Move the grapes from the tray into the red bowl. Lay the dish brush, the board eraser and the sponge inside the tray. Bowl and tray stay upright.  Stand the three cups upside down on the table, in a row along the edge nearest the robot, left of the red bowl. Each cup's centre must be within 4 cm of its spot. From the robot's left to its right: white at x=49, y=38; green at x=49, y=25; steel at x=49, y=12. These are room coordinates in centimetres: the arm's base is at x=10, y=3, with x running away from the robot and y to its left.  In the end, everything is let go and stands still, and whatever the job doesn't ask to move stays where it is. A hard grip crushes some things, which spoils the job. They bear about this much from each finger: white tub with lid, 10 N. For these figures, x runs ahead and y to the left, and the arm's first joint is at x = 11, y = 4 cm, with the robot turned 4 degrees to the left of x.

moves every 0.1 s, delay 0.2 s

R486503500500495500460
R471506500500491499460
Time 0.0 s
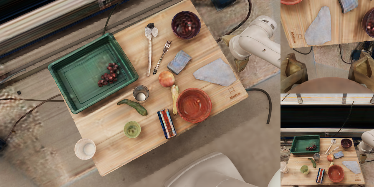C578 R592792353494599510542511410159e648693275

R448510500499484499460
R435513499498479499460
R426513500499478499461
R425512500499478498478
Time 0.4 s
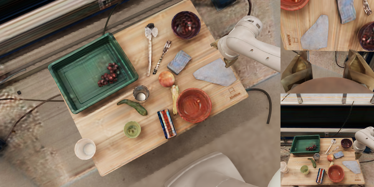C578 R579794353494599508556510418105e641695281

R424512499498477498493
R424512499498477499500
R425513499499477499500
R426513499499478498500
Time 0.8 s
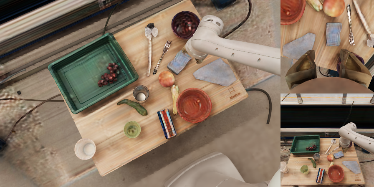C578 R550799353494600504580507440076e624701296

R426513498499478498500
R425513498499477499500
R426515498498478498500
R427518498498478498500e428519513
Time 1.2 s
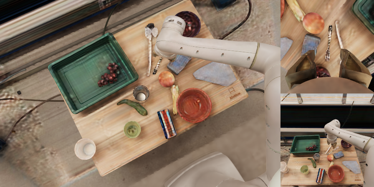C578 R521803353496600502595505470075e602708307

R430523497499478498500e430519508
R434524498500479498500
R452522497499485498500
R467518498499491499500
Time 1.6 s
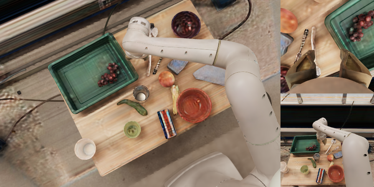C578 R493810353498600499600502502075e576716312

R485510500500496500500
R495504499e492498498
Re497496498
hold
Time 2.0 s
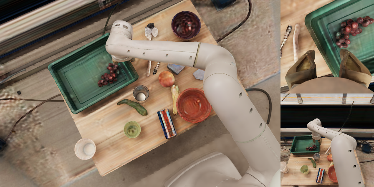C578 R482816352499600498599502514075e563723312

hold
hold
R485502500
R471505500
R462525497
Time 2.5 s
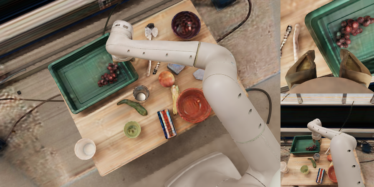C578 R481816353499600498599501514075e561723312

R460540497
R476546497e467527498
R492544497e482519500
R503534501
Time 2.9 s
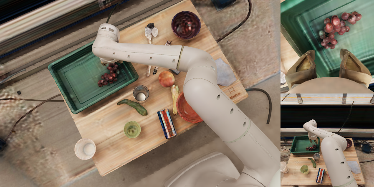C578 R467825352498600498599502514075e549731311

R502529499
R501516500500500499490
R501507500500500499490
R500501501500500500481
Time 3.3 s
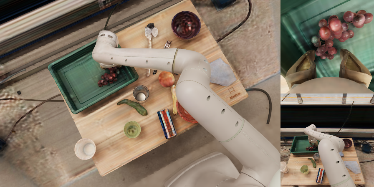C578 R466838352499600498599501514073e545737312

R501502500500500500481
R501502500500500500481
R501502500500500500481
R501491500500500500490
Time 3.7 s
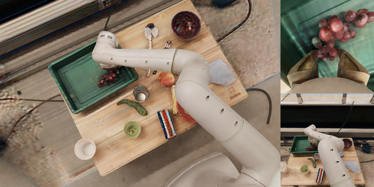C578 R466838352499600498599501514057e545737312

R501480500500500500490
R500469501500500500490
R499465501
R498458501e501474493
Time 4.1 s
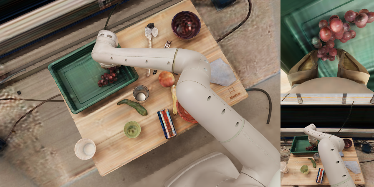C578 R467834352500600498599500514056e545735311

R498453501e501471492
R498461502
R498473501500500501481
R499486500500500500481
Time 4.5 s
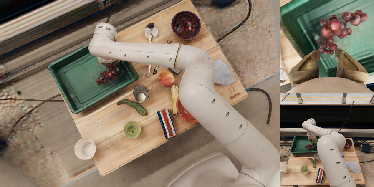C578 R467818352500600498599501514048e546726309

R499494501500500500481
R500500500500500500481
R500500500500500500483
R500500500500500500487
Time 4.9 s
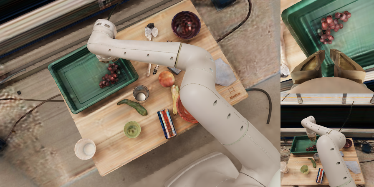C578 R466813352499600498599501515021e546724308

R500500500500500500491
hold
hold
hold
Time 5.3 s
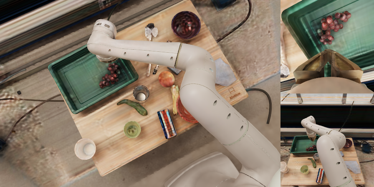C578 R466813352500600498599501515000e546724308

R500499501500500500540
R500499501500500500540
R500500500500500500540
R500500500500500500540
R500500500500500500528
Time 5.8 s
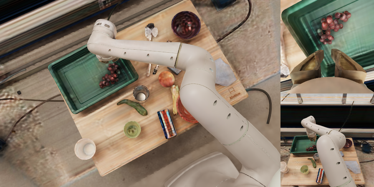C578 R466813352499600498599501515038e546724308

R500500500500500500512
hold
hold
hold
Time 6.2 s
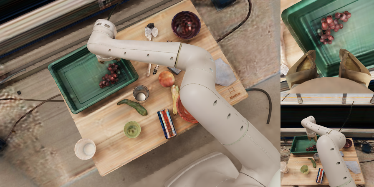C578 R466813352499600498599501515071e546724308

hold
R501512500500498500500
R501525499500495500500
R503542499500496500500
R503550499
R504543498
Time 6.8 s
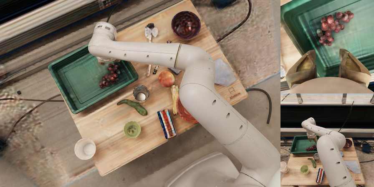C578 R466820352499600499598501519071e546726309

R503532498
R501524500
R501521500
R501512500500499500490
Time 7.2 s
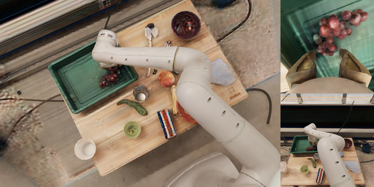C578 R467835352499600499598501520071e545733311

R501504500500499500490
R500501500500500500481
R500501500500500500481
R500501500500500500481
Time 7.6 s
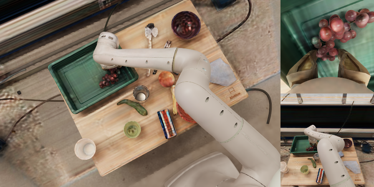C578 R467839352499600499598501520060e544735311

R500502500500500500490
R500502500500500500490
R500502500499500500490
R500495500
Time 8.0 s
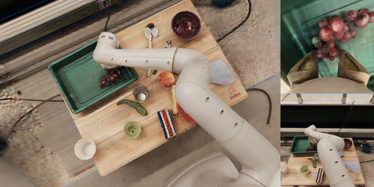C578 R467839352499600499598501520057e544735311

R500488500
R499482500
R499480501
R499478500
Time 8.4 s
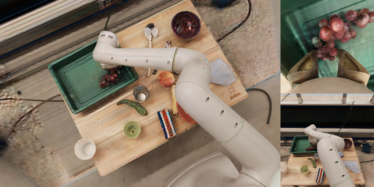C578 R467836352500600498598501521057e545734311

R499476500
R499466500
R499456500e502474492
R497459501e500475492
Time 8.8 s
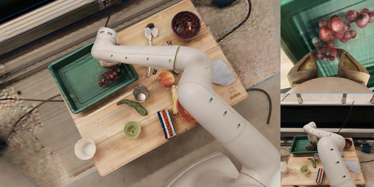C578 R468828352500600497598501520057e546730310

R498468502
R499484500
R499493501
hold
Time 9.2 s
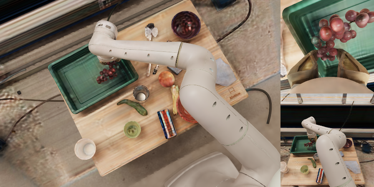C578 R467814352499600498598501520057e546722308

hold
hold
hold
hold
hold
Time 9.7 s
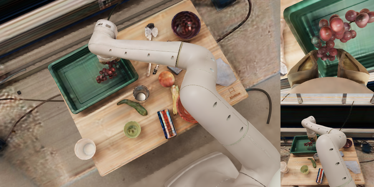C578 R467813352499600498598501520057e548721308

R512500494499498501490
R524501488497496501490
R544500482495494502490
R555500475493492503490
R563498473493491503490
R564498472493491504490
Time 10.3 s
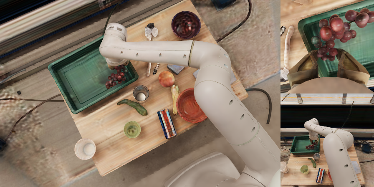C578 R479814345498600492596505529057e559716309

R564499471492492504490
R565500472493492503490
R564500472493492503490
R564499471492492503490
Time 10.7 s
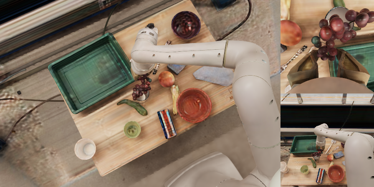C578 R505814332495598480590513541057e585707308

R564500471493492503490
R564501471493492504490
R563501470493491504490
R564503470493492503490
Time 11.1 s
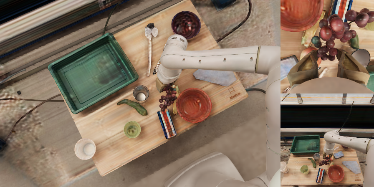C578 R531814320494595469583522552057e608703303

R553517475494493502490
R545531479495495502490
R524537486496497501490
R508537495
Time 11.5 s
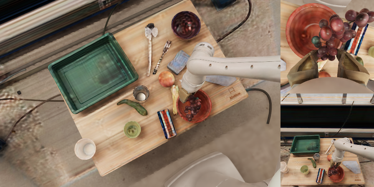C578 R554819309494591460574531560057e625702297

R500531497
R500525497e500518510
R501514498e502512506
R500505497
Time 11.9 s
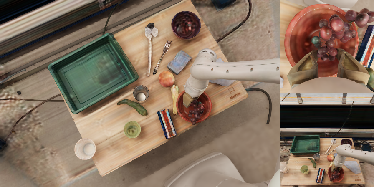C578 R558831307495591458573532560057e627709301

hold
hold
hold
R499501499500500500515
R500501499500500500515
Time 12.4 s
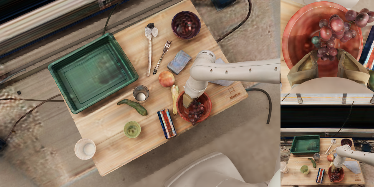C578 R558834307495590458573532560057e627711302

R500487499500500500510
R500474499
R499456502501501500500
R499445503
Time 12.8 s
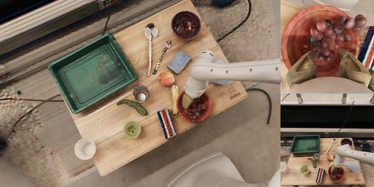C578 R558830306495590457573532560070e628709300

R495459523504516497526
R492479541507530494526
R492494547508534492514
R490499548509534491500
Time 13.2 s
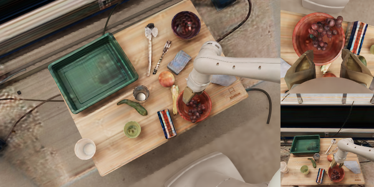C578 R557814312491592461584528547088e629701294

R490502548508533491500
R489502549508533491500
R489502549508534491500
R489503547508534492500e476505513
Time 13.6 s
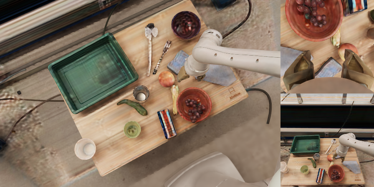C578 R553814332488597478599512499096e623699296

R490504544507531492500e475507514
R491504541506529492500
R492504531505521494500
R493503520504513496500
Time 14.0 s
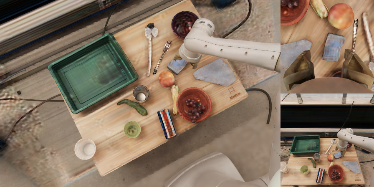C578 R548814352494600494587503450096e614700301

R497502510502507498500
R499501503
hold
hold
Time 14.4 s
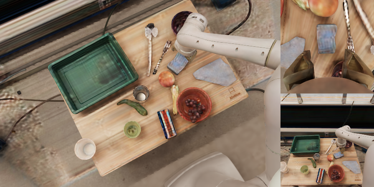C578 R546815360498600500577502436096e607701304

hold
R501512500
R500522499
R501537498
R501547499
R501543497
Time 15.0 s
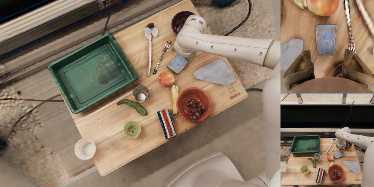C578 R546821360497600500576502436096e606704305

R501534497
R500526498
R500523498
R500513499499499499460
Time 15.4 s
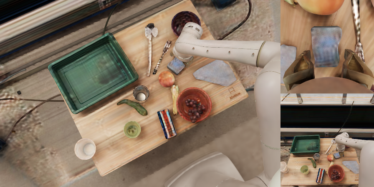C578 R546836360498600500576502436096e604711310

R500505499499499499460
R499501500500500500460
R500501499500500500460
R500489499500500500460
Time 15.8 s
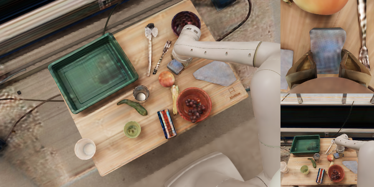C578 R546841360498600499577501436072e603713311

R500478499500500500460
R499467501
R499463501
R498456501
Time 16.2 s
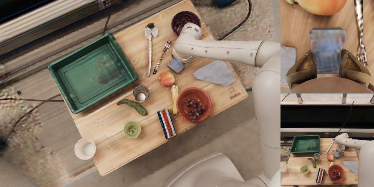C578 R547835359499600499577500436072e604710310

R498450501
R498459502
R498470502
R499485500
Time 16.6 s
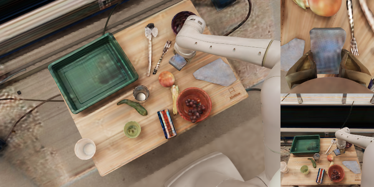C578 R547819359499600499577500436072e606703305

R499493500
R499498500
hold
hold
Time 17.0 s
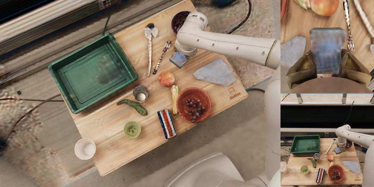C578 R547813360499600499577501436072e606700303

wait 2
R486500497500501500490
R473502495500503500490
R453504491500504500490
R441505487500505500490
R433506485500505500490
R432506486500506500490
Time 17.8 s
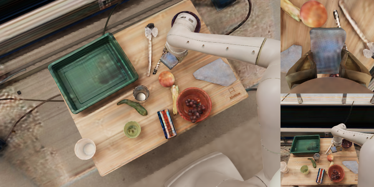C578 R533813358498600500572501431071e599701305

R432507486500506500490
R432507486500506499490
R432507485500506499490
R430507484500506500490
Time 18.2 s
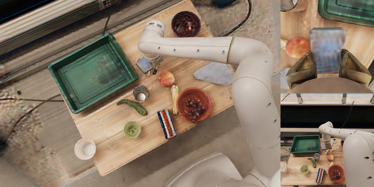C578 R506815353498600500564501423071e580706308

R431507484500506500490
R432508484500506499490
R445524487499504499490
R457540489500503500490e460537500
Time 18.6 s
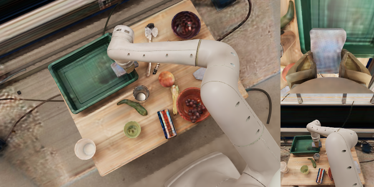C578 R478816348498600500555501417071e559713308

R480544494
R493539495
R500530500
R501524500
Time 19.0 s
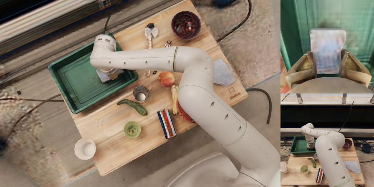C578 R464829344498600500552502414071e545724308

R500513500
R500505500
hold
hold
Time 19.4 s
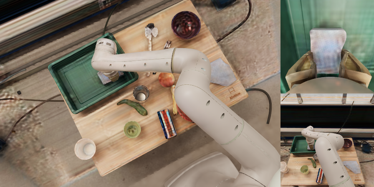C578 R464837344498600500552501414071e543729309

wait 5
R500500500500500500522
R500500500500500500522
R500486500500500500517
R501471500
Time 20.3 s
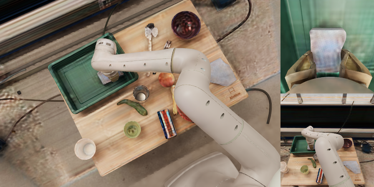C578 R464837344498600500552501414082e543728309

R500449501
R501437501500499500500
R518452517500484501460
R536473531500469501460
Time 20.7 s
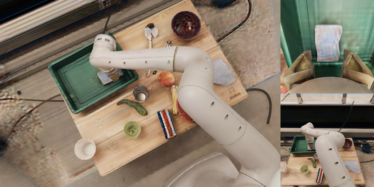C578 R465824344499600500552500415092e546723308

R553491540500466500473
R554498542500463501491
R554502541499464500500
R552503539499467500500
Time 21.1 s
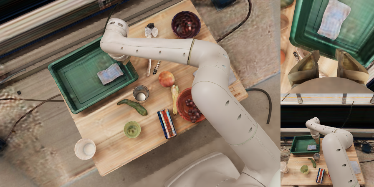C578 R479814356498600500586501448052e557718309

R540504529500476500500
R530503521500485500500
R514501510500492500500
R506501504
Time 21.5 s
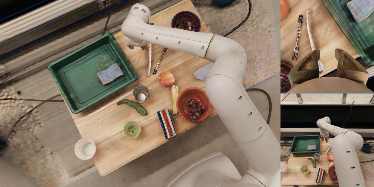C578 R498815369499600498600501490051e568719313

hold
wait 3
R510508506
R518517513
R529531521
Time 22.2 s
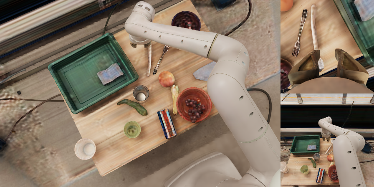C578 R500816371499600498600501495051e570720314

R535541525
R526544516
R512541506
R502532500
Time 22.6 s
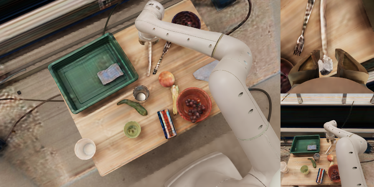C578 R511828379498600499600501495051e573727317

R501525500
R501513500500500500460
R500505500500500500460
R500501500500500500465
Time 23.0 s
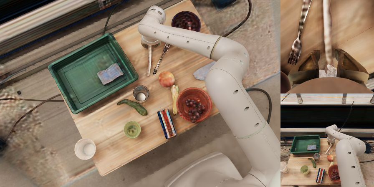C578 R512840380499600498600501494043e573733319

R500501500500500500481
R500489499500500500482
R500478499500500500482
R499466501
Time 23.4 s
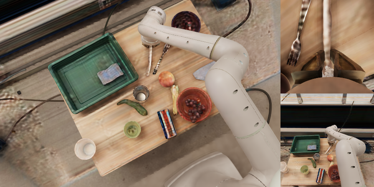C578 R512840380499600498600501495019e573733319

R499461501
R499454501
R498448501
R498457502
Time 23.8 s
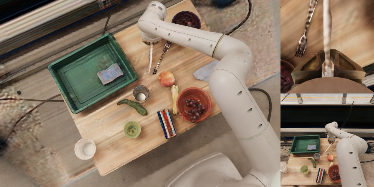C578 R513828379500600498600500495019e574727317

R497468501
R498484500
R498492500
R499497499
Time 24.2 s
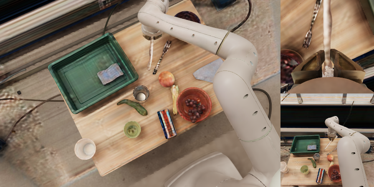C578 R513814380499600498600501494019e576721315

R499497499
R499498499
R499498499
R499498500
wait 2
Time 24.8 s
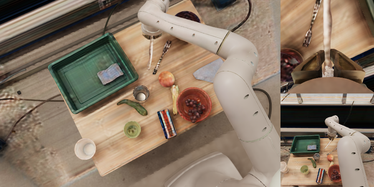C578 R513813380499600499600501494019e575720315

hold
R488497496500505500490
R477495491500510500490
R458493484500515500490
R447492480500520500490
R438496476500521500490
R438500475500522500490
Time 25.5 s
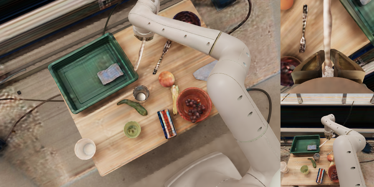C578 R501810376499600499597501474019e568720314

R437502475500522500490e449509488
R437502475500522500490e446513485
R436503476501522499490
R437505474500523499490
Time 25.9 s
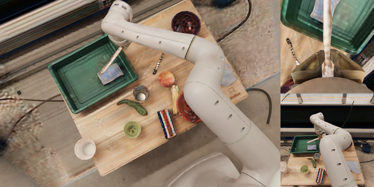C578 R475809367498600499581501442019e549724310

R441520476500521500490
R446533478500518500490
R470549486499510499490
R489559493
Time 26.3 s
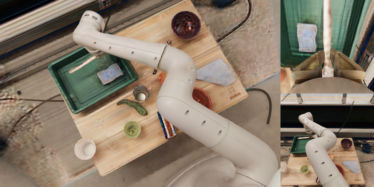C578 R450812358497600500557502418019e529735304

R501548500e495517500
R503535500e496510499
R504525503
R502524499
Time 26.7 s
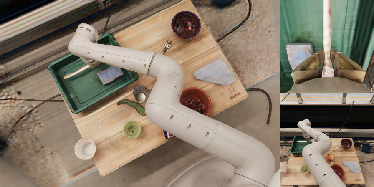C578 R444830355497600499552501415019e522748302

R501515499
R501507500
hold
hold
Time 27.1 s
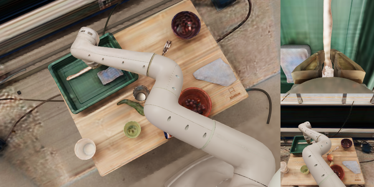C578 R445837356498600500552501415019e521751302

hold
hold
hold
hold
hold
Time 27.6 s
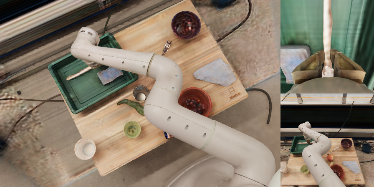C578 R445837356498600500552501415019e521751302

R500500500501500500522
R500500500501500500522
R499485499500500500517
R499473499
R499456500
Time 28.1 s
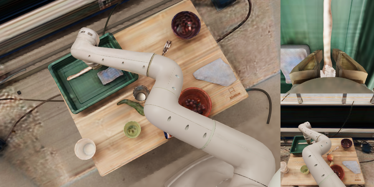C578 R445837356498600501553501415039e521750302

R499445500
R511443489500493501540
R522447479500486501540
R537458469499480501540
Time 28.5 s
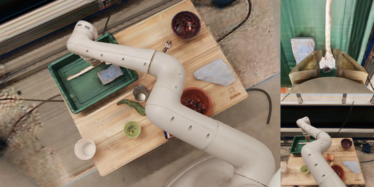C578 R446821355499600500554501416047e524739301

R545474463500475501522e554426495
R550485458499475501509e556438495
R551488459500475501500
R551493459500475501500
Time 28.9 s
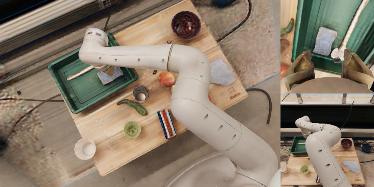C578 R461809340499600500578501438094e541711300

R551494458500475500500
R551495459500475500500
R551495459500475501500
R551499459500475500500
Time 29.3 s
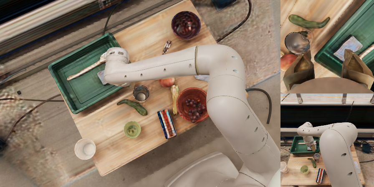C578 R483808322499600499596501473095e561695297

R550503459500475500500
R546511462500476500500e538489492
R543516467500477500500e532494494
R531515475499484500500
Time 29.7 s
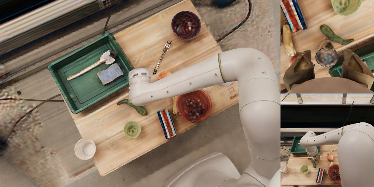C578 R503810305499600499599501511095e578686293

R521511484500490500500
R510506492500494500500
R504501497
hold
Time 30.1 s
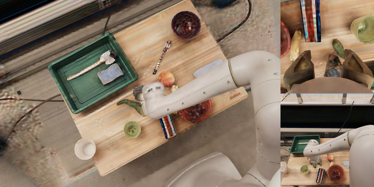C578 R515815296500600498595501532095e586685292

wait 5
R511506490
R522512481
R535520471
R544526463
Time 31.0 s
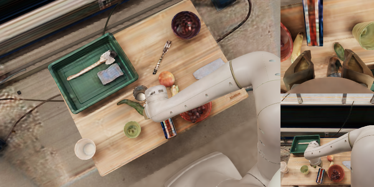C578 R518817292500600498594501533095e587684291

R532533474
R516538488
R506536493
R503529497
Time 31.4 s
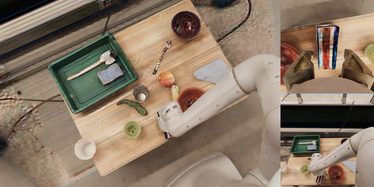C578 R531829282499600499595501533095e589684291

R501516499499500500460
R501506499500500500460e500507505
R501502500500500500460
R500502499499500500460
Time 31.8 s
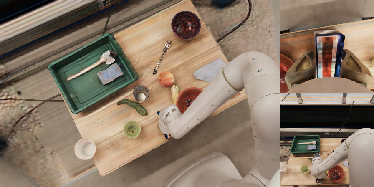C578 R532838281499600498594501533076e583690296

R500491499500501500460
R500481499500501500460
R498471501
R498467502
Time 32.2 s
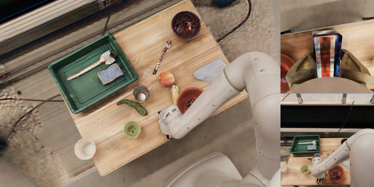C578 R533836280500600498594501533071e586689295

R497461503
R497456503
R497464502
R497474502
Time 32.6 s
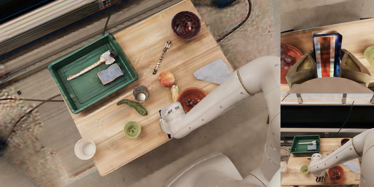C578 R533822280500600497594500533071e594682287

R498487501
R498496501
hold
hold
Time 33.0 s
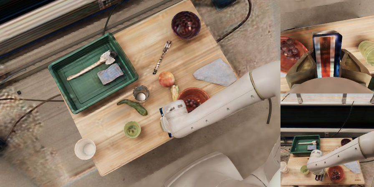C578 R533813280500600498595501533071e599677282

R487496506500505500490
R475492511500510500490
R458490517500516500490
R446488522500521500490
R437492524499522501490
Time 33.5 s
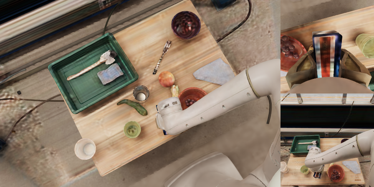C578 R525810284499600499598501521071e595679284

R435496525499523500490
R435500525499523500490
R434502524500523500490
R436504525500523499490
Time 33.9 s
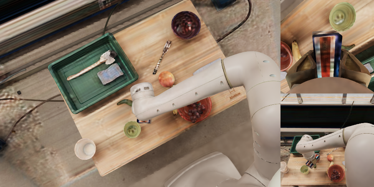C578 R500806295498600499599502486071e579685291

R435504525499522500490
R435504525499523500490e446532508
R435505526500524499490
R435506525500523499490
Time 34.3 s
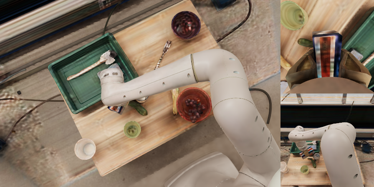C578 R473805307498600499588502452071e557695295

R435506524500522500490
R437515523500522500490
R440526523500521499490
R462547513500513499490
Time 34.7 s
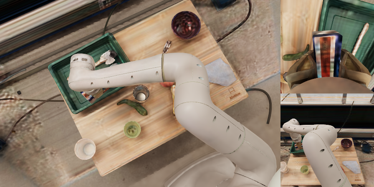C578 R446806319497600500565502424071e535709295

R483563504501505499490
R497553502
R499539500
R500528500
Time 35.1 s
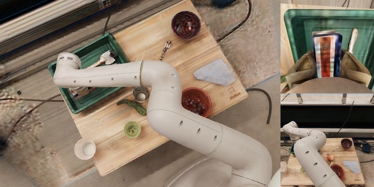C578 R433823324498600500552501414071e519727294

R500524500
R500514500
R500506500
hold
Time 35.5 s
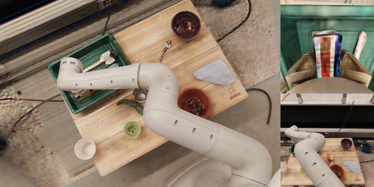C578 R433834324498600500552501414071e517733294

hold
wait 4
R499500499500500500522
R500499499500500500522
R500485500500500500518
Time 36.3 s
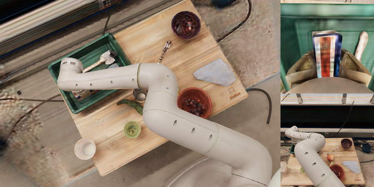C578 R432835325498600501551501414072e517733294

R500471500
R499451498499499501500
R499438497498498502500
R501434486488491510515
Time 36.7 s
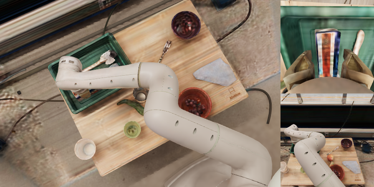C578 R433828324499600500552501414091e519730294

R504438474479485518515
R511455473475488523508
R513471469474490526500
R516487467474495529500
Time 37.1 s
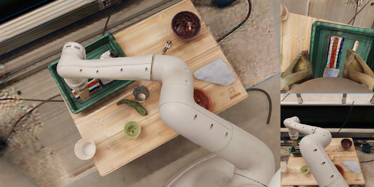C578 R433803314482596477566494425105e531720299

R516494466475500530500
R518499466477507530500
R517500464478512530500
R520499462482520528500
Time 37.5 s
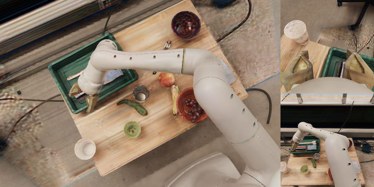C578 R436796298447565445572500431106e558725311

R520500460484526525500
R520500461488527518500
R515502475493518509500
R511500473496516507500
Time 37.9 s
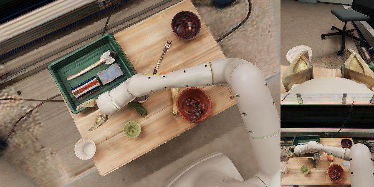C578 R441795283412524458544507411106e587741318

R508499480496516506500
R509501469496516502500
R508502479498518499500
R508501465499517499500
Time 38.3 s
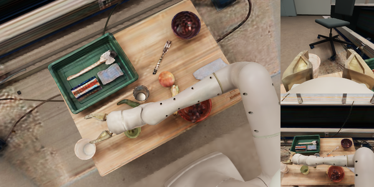C578 R445795275402512483517503402106e591746318

R508502473499517499500
R507512463498517495500
R506515474498514494500
R505519461497513493500
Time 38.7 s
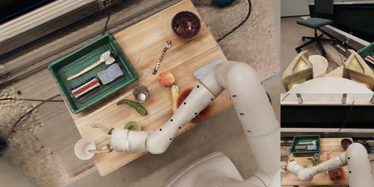C578 R448796267402514514486501401106e577742317

R506515477498514494500
R503517467497507494500
R505520480499510494500
R502514482499504496500e474525491
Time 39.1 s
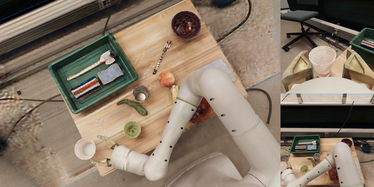C578 R451803258409523534465500406106e557752313

R499506489e494513498
hold
hold
hold
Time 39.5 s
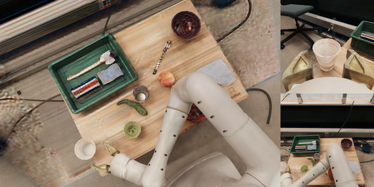C578 R451807253412528539459501409106e548759310

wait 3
R496514501500500500495
R491528502500500500495
R486546503500500499495
R482555504500500499495e489539496
R484547504500500499495e493535496
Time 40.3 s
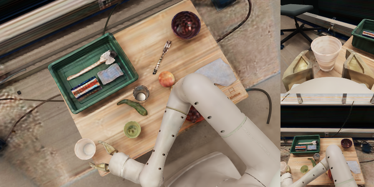C578 R448814255412527540459501409101e546764310

R487536505499500498495
R486523505500500499495
R486517506500500500495
R492510502500500500495
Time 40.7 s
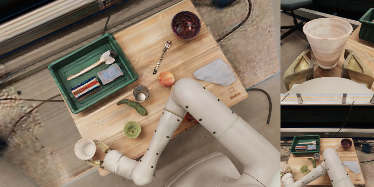C578 R441830257412528540459501409095e543774309

R498504501
R500502499500500499495e503505500
Re504506501
R500501500500500500495
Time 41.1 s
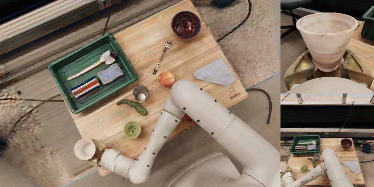C578 R438833258412528540459501409089e542776308

hold
R500501500500500500495
R500501500500500500495
R500501500500500500508
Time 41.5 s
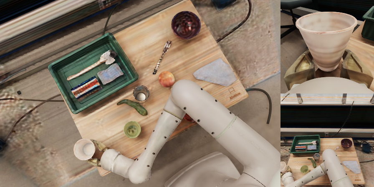C578 R438833258413528540459501409086e542777308

hold
R500489500
R501477500
R500461500
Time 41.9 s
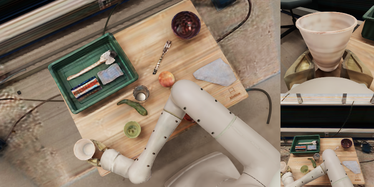C578 R438833258413528540459501409086e543777308

R500454501e511480505
R499457501e511482504
R500464502
R500479501
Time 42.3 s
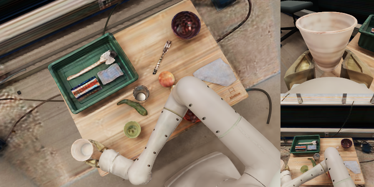C578 R439819258413528540459501409086e545771309

R500491501
hold
hold
hold
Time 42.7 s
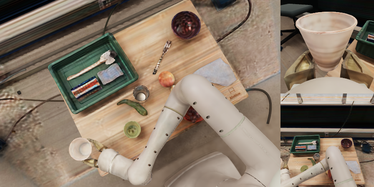C578 R438812258413528540459501409086e546766310

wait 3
R502496499508497500500
R505492498515495501500
R507489497525492501500
R509489496533490501500
R509492496536491501500e485485496
R508496495538493501500e484494495
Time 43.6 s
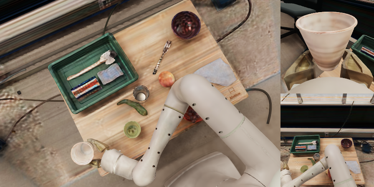C578 R441808257409516538466527410086e544761310

R509501495537494501500
R509503494537494501500
R508502494538495500500e492502498
R508501494538496499500e500507502
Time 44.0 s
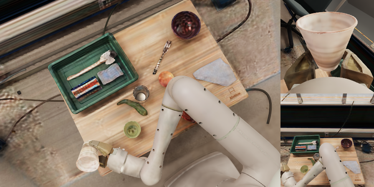C578 R445805255406494532473571435086e538756308

R510505499537499498500
R510504498537500498500
R509501493538500498500e502504503
R508501494538501497500e511509507
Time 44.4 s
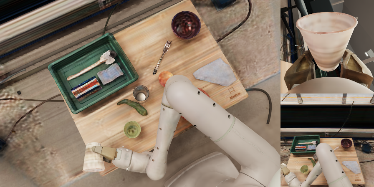C578 R449806253404480521476596485086e535756307

R511505501535503497500
R510503498536501496500
R509501495538501495500e513492506
R509500496538501495500e521494510
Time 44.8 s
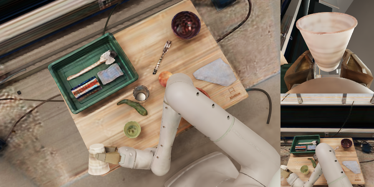C578 R453807251403476510481590540086e536755308

R511502502535503494500
R510500499536502494500
R510499496537500494500e510477501
R510499495537499494500e514478503
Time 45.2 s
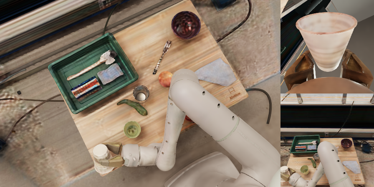C578 R457809250402482500490555583086e540749310

R510507500531500495500
R508516499527499496500
R504524498515499497500
R501525498503499499500e501524505
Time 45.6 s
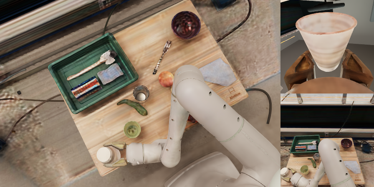C578 R461811250401492493492507599086e542742310

R500524499e505529508
R501522503
R500514501500500499527
R500507500500500499527
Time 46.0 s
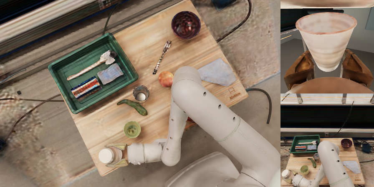C578 R462820249401494491491499600086e541748310

R500502499500500500515e504504502
R500502499e504504502
R500502500
hold
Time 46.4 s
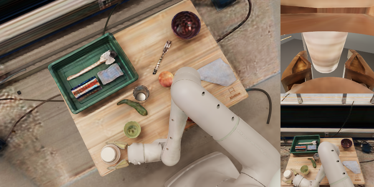C578 R462822249401494491491499600112e541750311

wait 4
R507490501
R515480501
R517465503
R516455503
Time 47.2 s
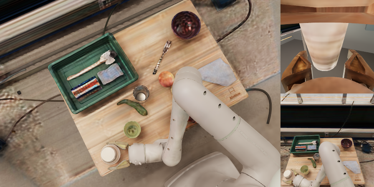C578 R464820249401495491491500600112e543749311

R526461514500506496500e549461506
R537472524499512491500e562466507
R548488535498518488500
R553501539498521486500
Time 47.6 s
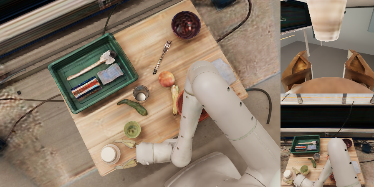C578 R473807252400501497497501600112e557736313

R551513536498521486500
R546517533498520486500e547507503
R531519521497515489500e532515504
R520516514498511494500
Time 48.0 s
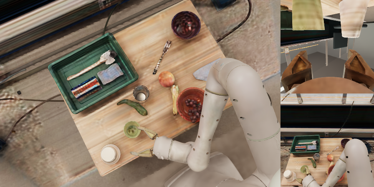C578 R494810267406522526527500596112e577730314

R509511505499505497500
R504504501
hold
hold
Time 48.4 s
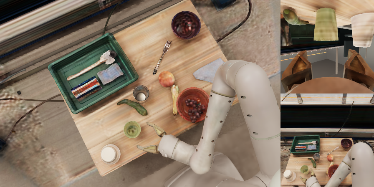C578 R501815272412530537539500592112e584736316

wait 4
R495512502
R490523504
R485538505
R482545507
R483539506
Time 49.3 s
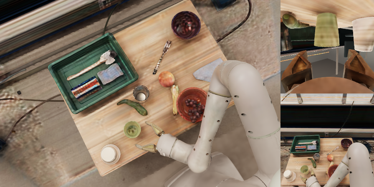C578 R498820274412529538539500592112e580741317

R485529505
R486520505500499499492
R486517505500499499492
R492509503500500500484
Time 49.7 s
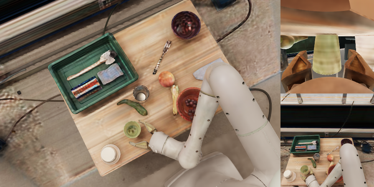C578 R491833277412530537539500592110e572751319

R497504500500500500484
R499502500500500499484
R499502500500500499484
R499501500500500500484
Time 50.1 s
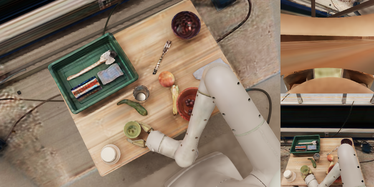C578 R489836278412531537539500592090e570752319

R499500499500500500484
R499489499500500500484
R499477499500500500492
R499463500500500501492
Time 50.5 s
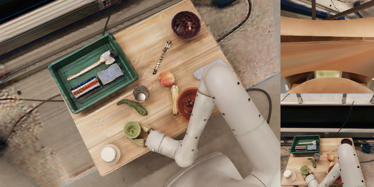C578 R489836278413531537539500592080e570751319

R499456500500499501492
R499458501
R499463502e510458489
R499479501e501474492
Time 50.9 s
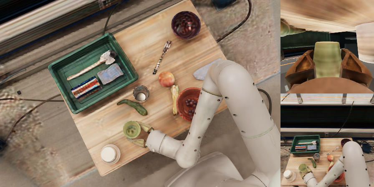C578 R489822277413532537539500592080e575739317

R498491500
hold
hold
hold
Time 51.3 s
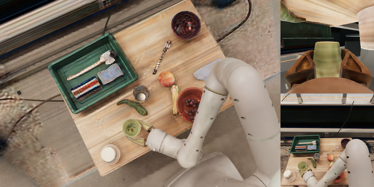C578 R489815278412531537539500592080e578729314

R500496498494502504490
R501491498487504507490
R503490498478506511490
R504489499471508515490
R504493500468509517490
R503497500467509517490
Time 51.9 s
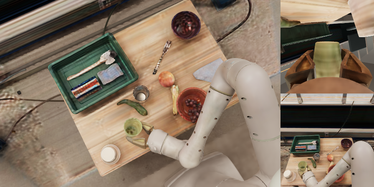C578 R489811276411528535542528586080e586732315

R503501500467508516490
R504501501467508516490
R504502501466508516490
R504502500466508516490
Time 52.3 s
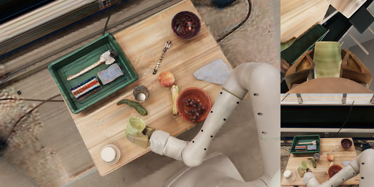C578 R489809274408522532537575555080e602746316

R504501500466507516490
R503501500465506516490
R503501502465506516490
R503501501466506516490
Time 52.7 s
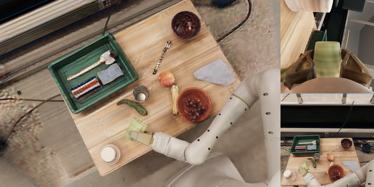C578 R490808272406516531519598507080e617764314

R504501501465505516490
R504501501465504516490e534544475
R504501503465504515490e531541473
R503500501465503514490
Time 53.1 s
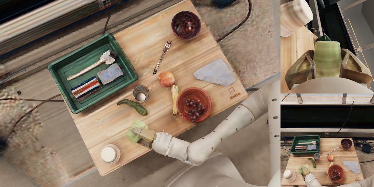C578 R491807271405509530495589456080e633784306

R504501501465503515490
R503502501465503515490
R504510502464502514490
R503514501464502515490
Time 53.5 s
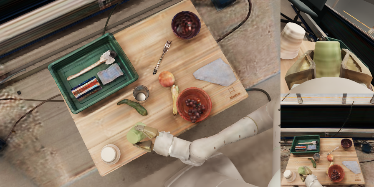C578 R492806271404503529477552418080e644802293

R504528502472502511490
R503539501480501508490e513538457
R502536502489501503490e508524472
R501529501497501500490
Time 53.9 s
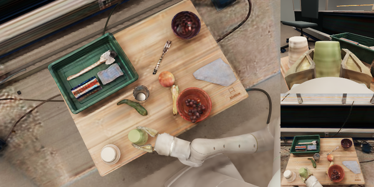C578 R493814271404498529471507404080e652821275

R502520501
R504518500
R503511501499501499527
R501508501499501499527
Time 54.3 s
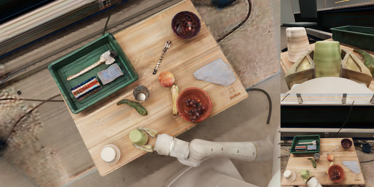C578 R494823271404497529471501404080e654827266

R500503501500500500517
R500502500
hold
hold
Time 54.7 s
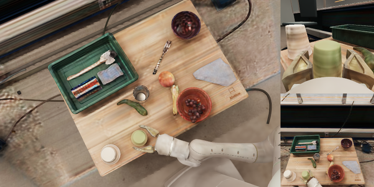C578 R494825271404498529471501404105e655828265

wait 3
R508490499
R515479496
R517462497
R517451498
R513449503515497493500
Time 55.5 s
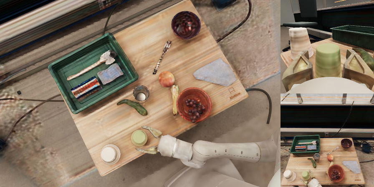C578 R498820270404499530470500404105e658822267

R510453508527494486500
R504462511534492482500e488372567
R502473512536491480500e479367553
R500481514537491480500
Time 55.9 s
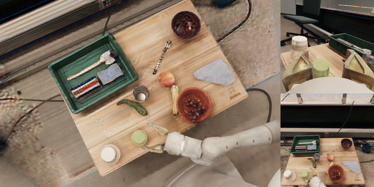C578 R503803272404506526476526406105e660793283

R501486518537491480500
R502493519535491479500e465386506
R502495523535492480500
R502497524536492480500
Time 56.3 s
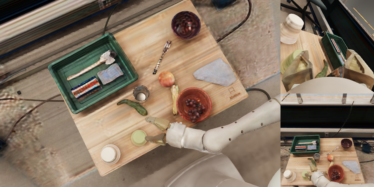C578 R504797277405523521502572431105e650744296

R502498524535492480500
R501497523535491480500
R501497522535491480500e449436485
R501497522535492480500e448447486
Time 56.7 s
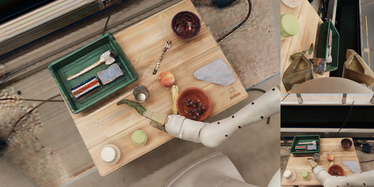C578 R505798287412538527532592477105e634709293

R500497520535491480500
R499501518534491480500
R499504517533491481500
R498510513533491481500
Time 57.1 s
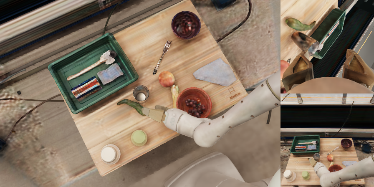C578 R508799298421547541559576527105e615690289

R499514511533491480500
R497520506530491480500
R497522506529492482500
R497520501520494487500
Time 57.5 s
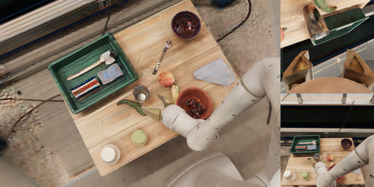C578 R509803306430544556571532563105e595690293

R498516498513495490500
R499508499507497495500
R498504498
hold
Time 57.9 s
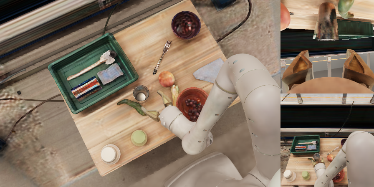C578 R509809309433539563569500573105e578698300

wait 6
R497512504
R494524508
R490537512
R487544515
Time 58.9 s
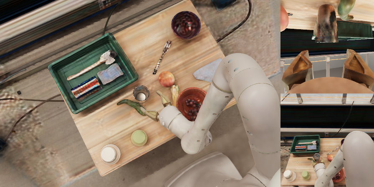C578 R508812310432538563568500574105e575701302

R488537514e487537518
R490527512e497527513
R493518514499502500492
R492516512499501500492
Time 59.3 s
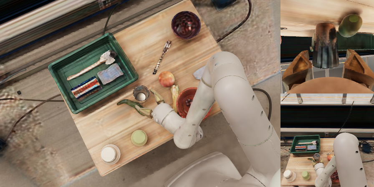C578 R502826315432538562567500574105e566715309

R494508507500500500484
R498503502500501499484
R499501501500501500484e508504503
R498499500500500500484e511505504
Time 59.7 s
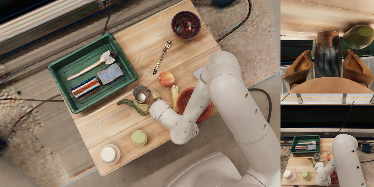C578 R500831319433539563568500573089e565719311

R502501501500500500484
R501501501500501500492
R500501501500501500492
R500501501500500500492
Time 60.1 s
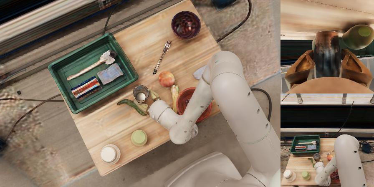C578 R499831319432539563568499574081e568720312

R501489500e514491498
R501477500e521480494
R501461502
R500454501
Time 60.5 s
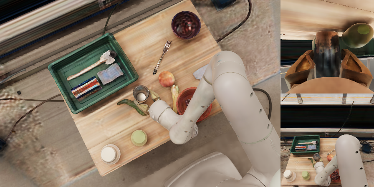C578 R499829318433540562568499574081e570718311

R499455502
R499461502
R499477501
R499490501
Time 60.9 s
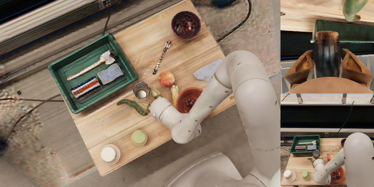C578 R500814318433540562568499574081e579704305

hold
hold
R503499496495503506490
R506500492489505512490
R510502487483508519490
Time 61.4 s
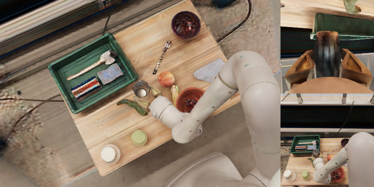C578 R499810318432539563568502573081e582701303

R512502485478510525490
R513503484475510527490
R514503486474510527490
R513502487474510527490
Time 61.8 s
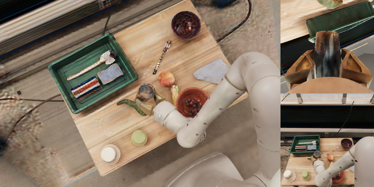C578 R502809312428533561569543559081e591708307

R513503487474509528490
R513503487473508528490
R513504487472508526490
R512502487472507526490
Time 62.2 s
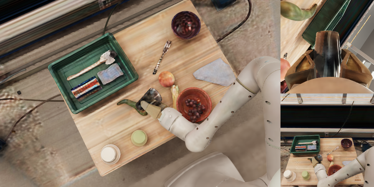C578 R505808306423525559546585525081e606722311

R512502486472506527490
R513503487472506526490
R512503487471506526490
R512502487471505526490
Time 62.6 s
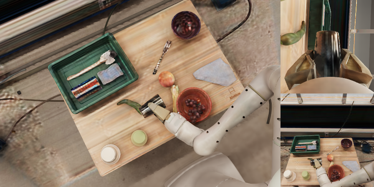C578 R509807300419517557509598483081e623738311

R512502487471504526490
R513502487470503525490
R512502487470502525490e549546471
R512503488470502525490e547551467
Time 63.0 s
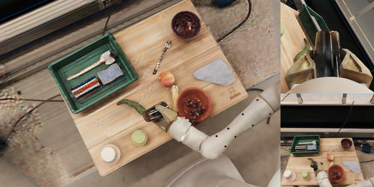C578 R513806294417509555471577443081e640756305

R513506489469503525490
R513516489470502525490
R513525488471501524490
R511537493481501514490
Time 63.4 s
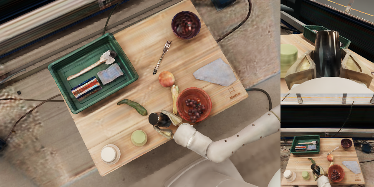C578 R518807288415502553450530419081e658775292

R506540499492502505490
R502533500496501501490
R501525499
R504517499
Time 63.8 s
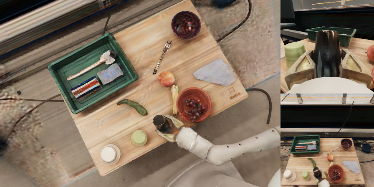C578 R521820286415498553447501415081e667794279

R507514497
R506510498499501499527
R503508499499501499527
R501502500500500500518
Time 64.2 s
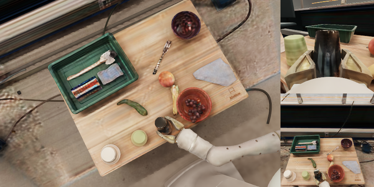C578 R523825285415498553447501415085e668798276

R501502500
R501502501
R501502501
R500501501
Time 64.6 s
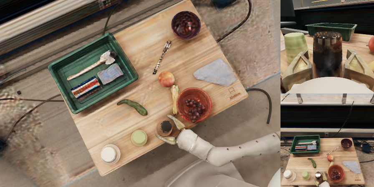C578 R523826285415498553447501415106e669798275

R500501501
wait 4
R507491497
R513481493
R515465492
R515456493
R512447495
R509442497
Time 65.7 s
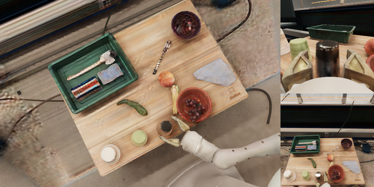C578 R528818282415500553447500415106e673789274

R505452498e507459495
R502466499e505472494
R501483500
R501493500
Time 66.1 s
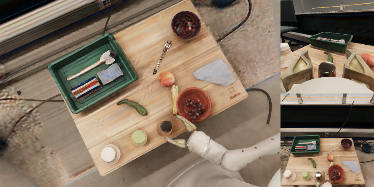C578 R530799280415499553447500415106e676772273

hold
hold
hold
hold
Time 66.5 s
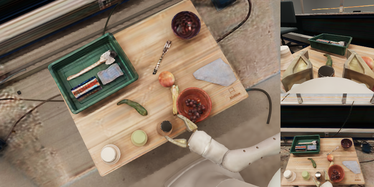C578 R531796281415499553447501415106e677769272

hold
hold
hold
hold
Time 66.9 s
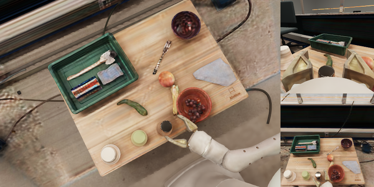C578 R531796281415499553447501415106e677769272

hold
hold
hold
hold
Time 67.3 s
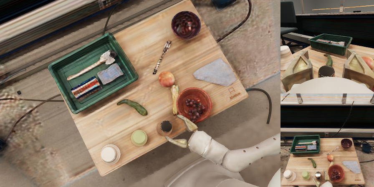C578 R531795281415499553447501415106e677769272

hold
hold
hold
hold
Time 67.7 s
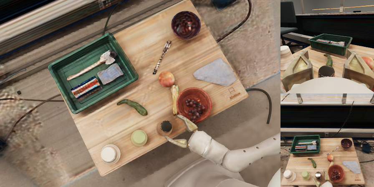C578 R531795281415499553447501415106e677769272

done
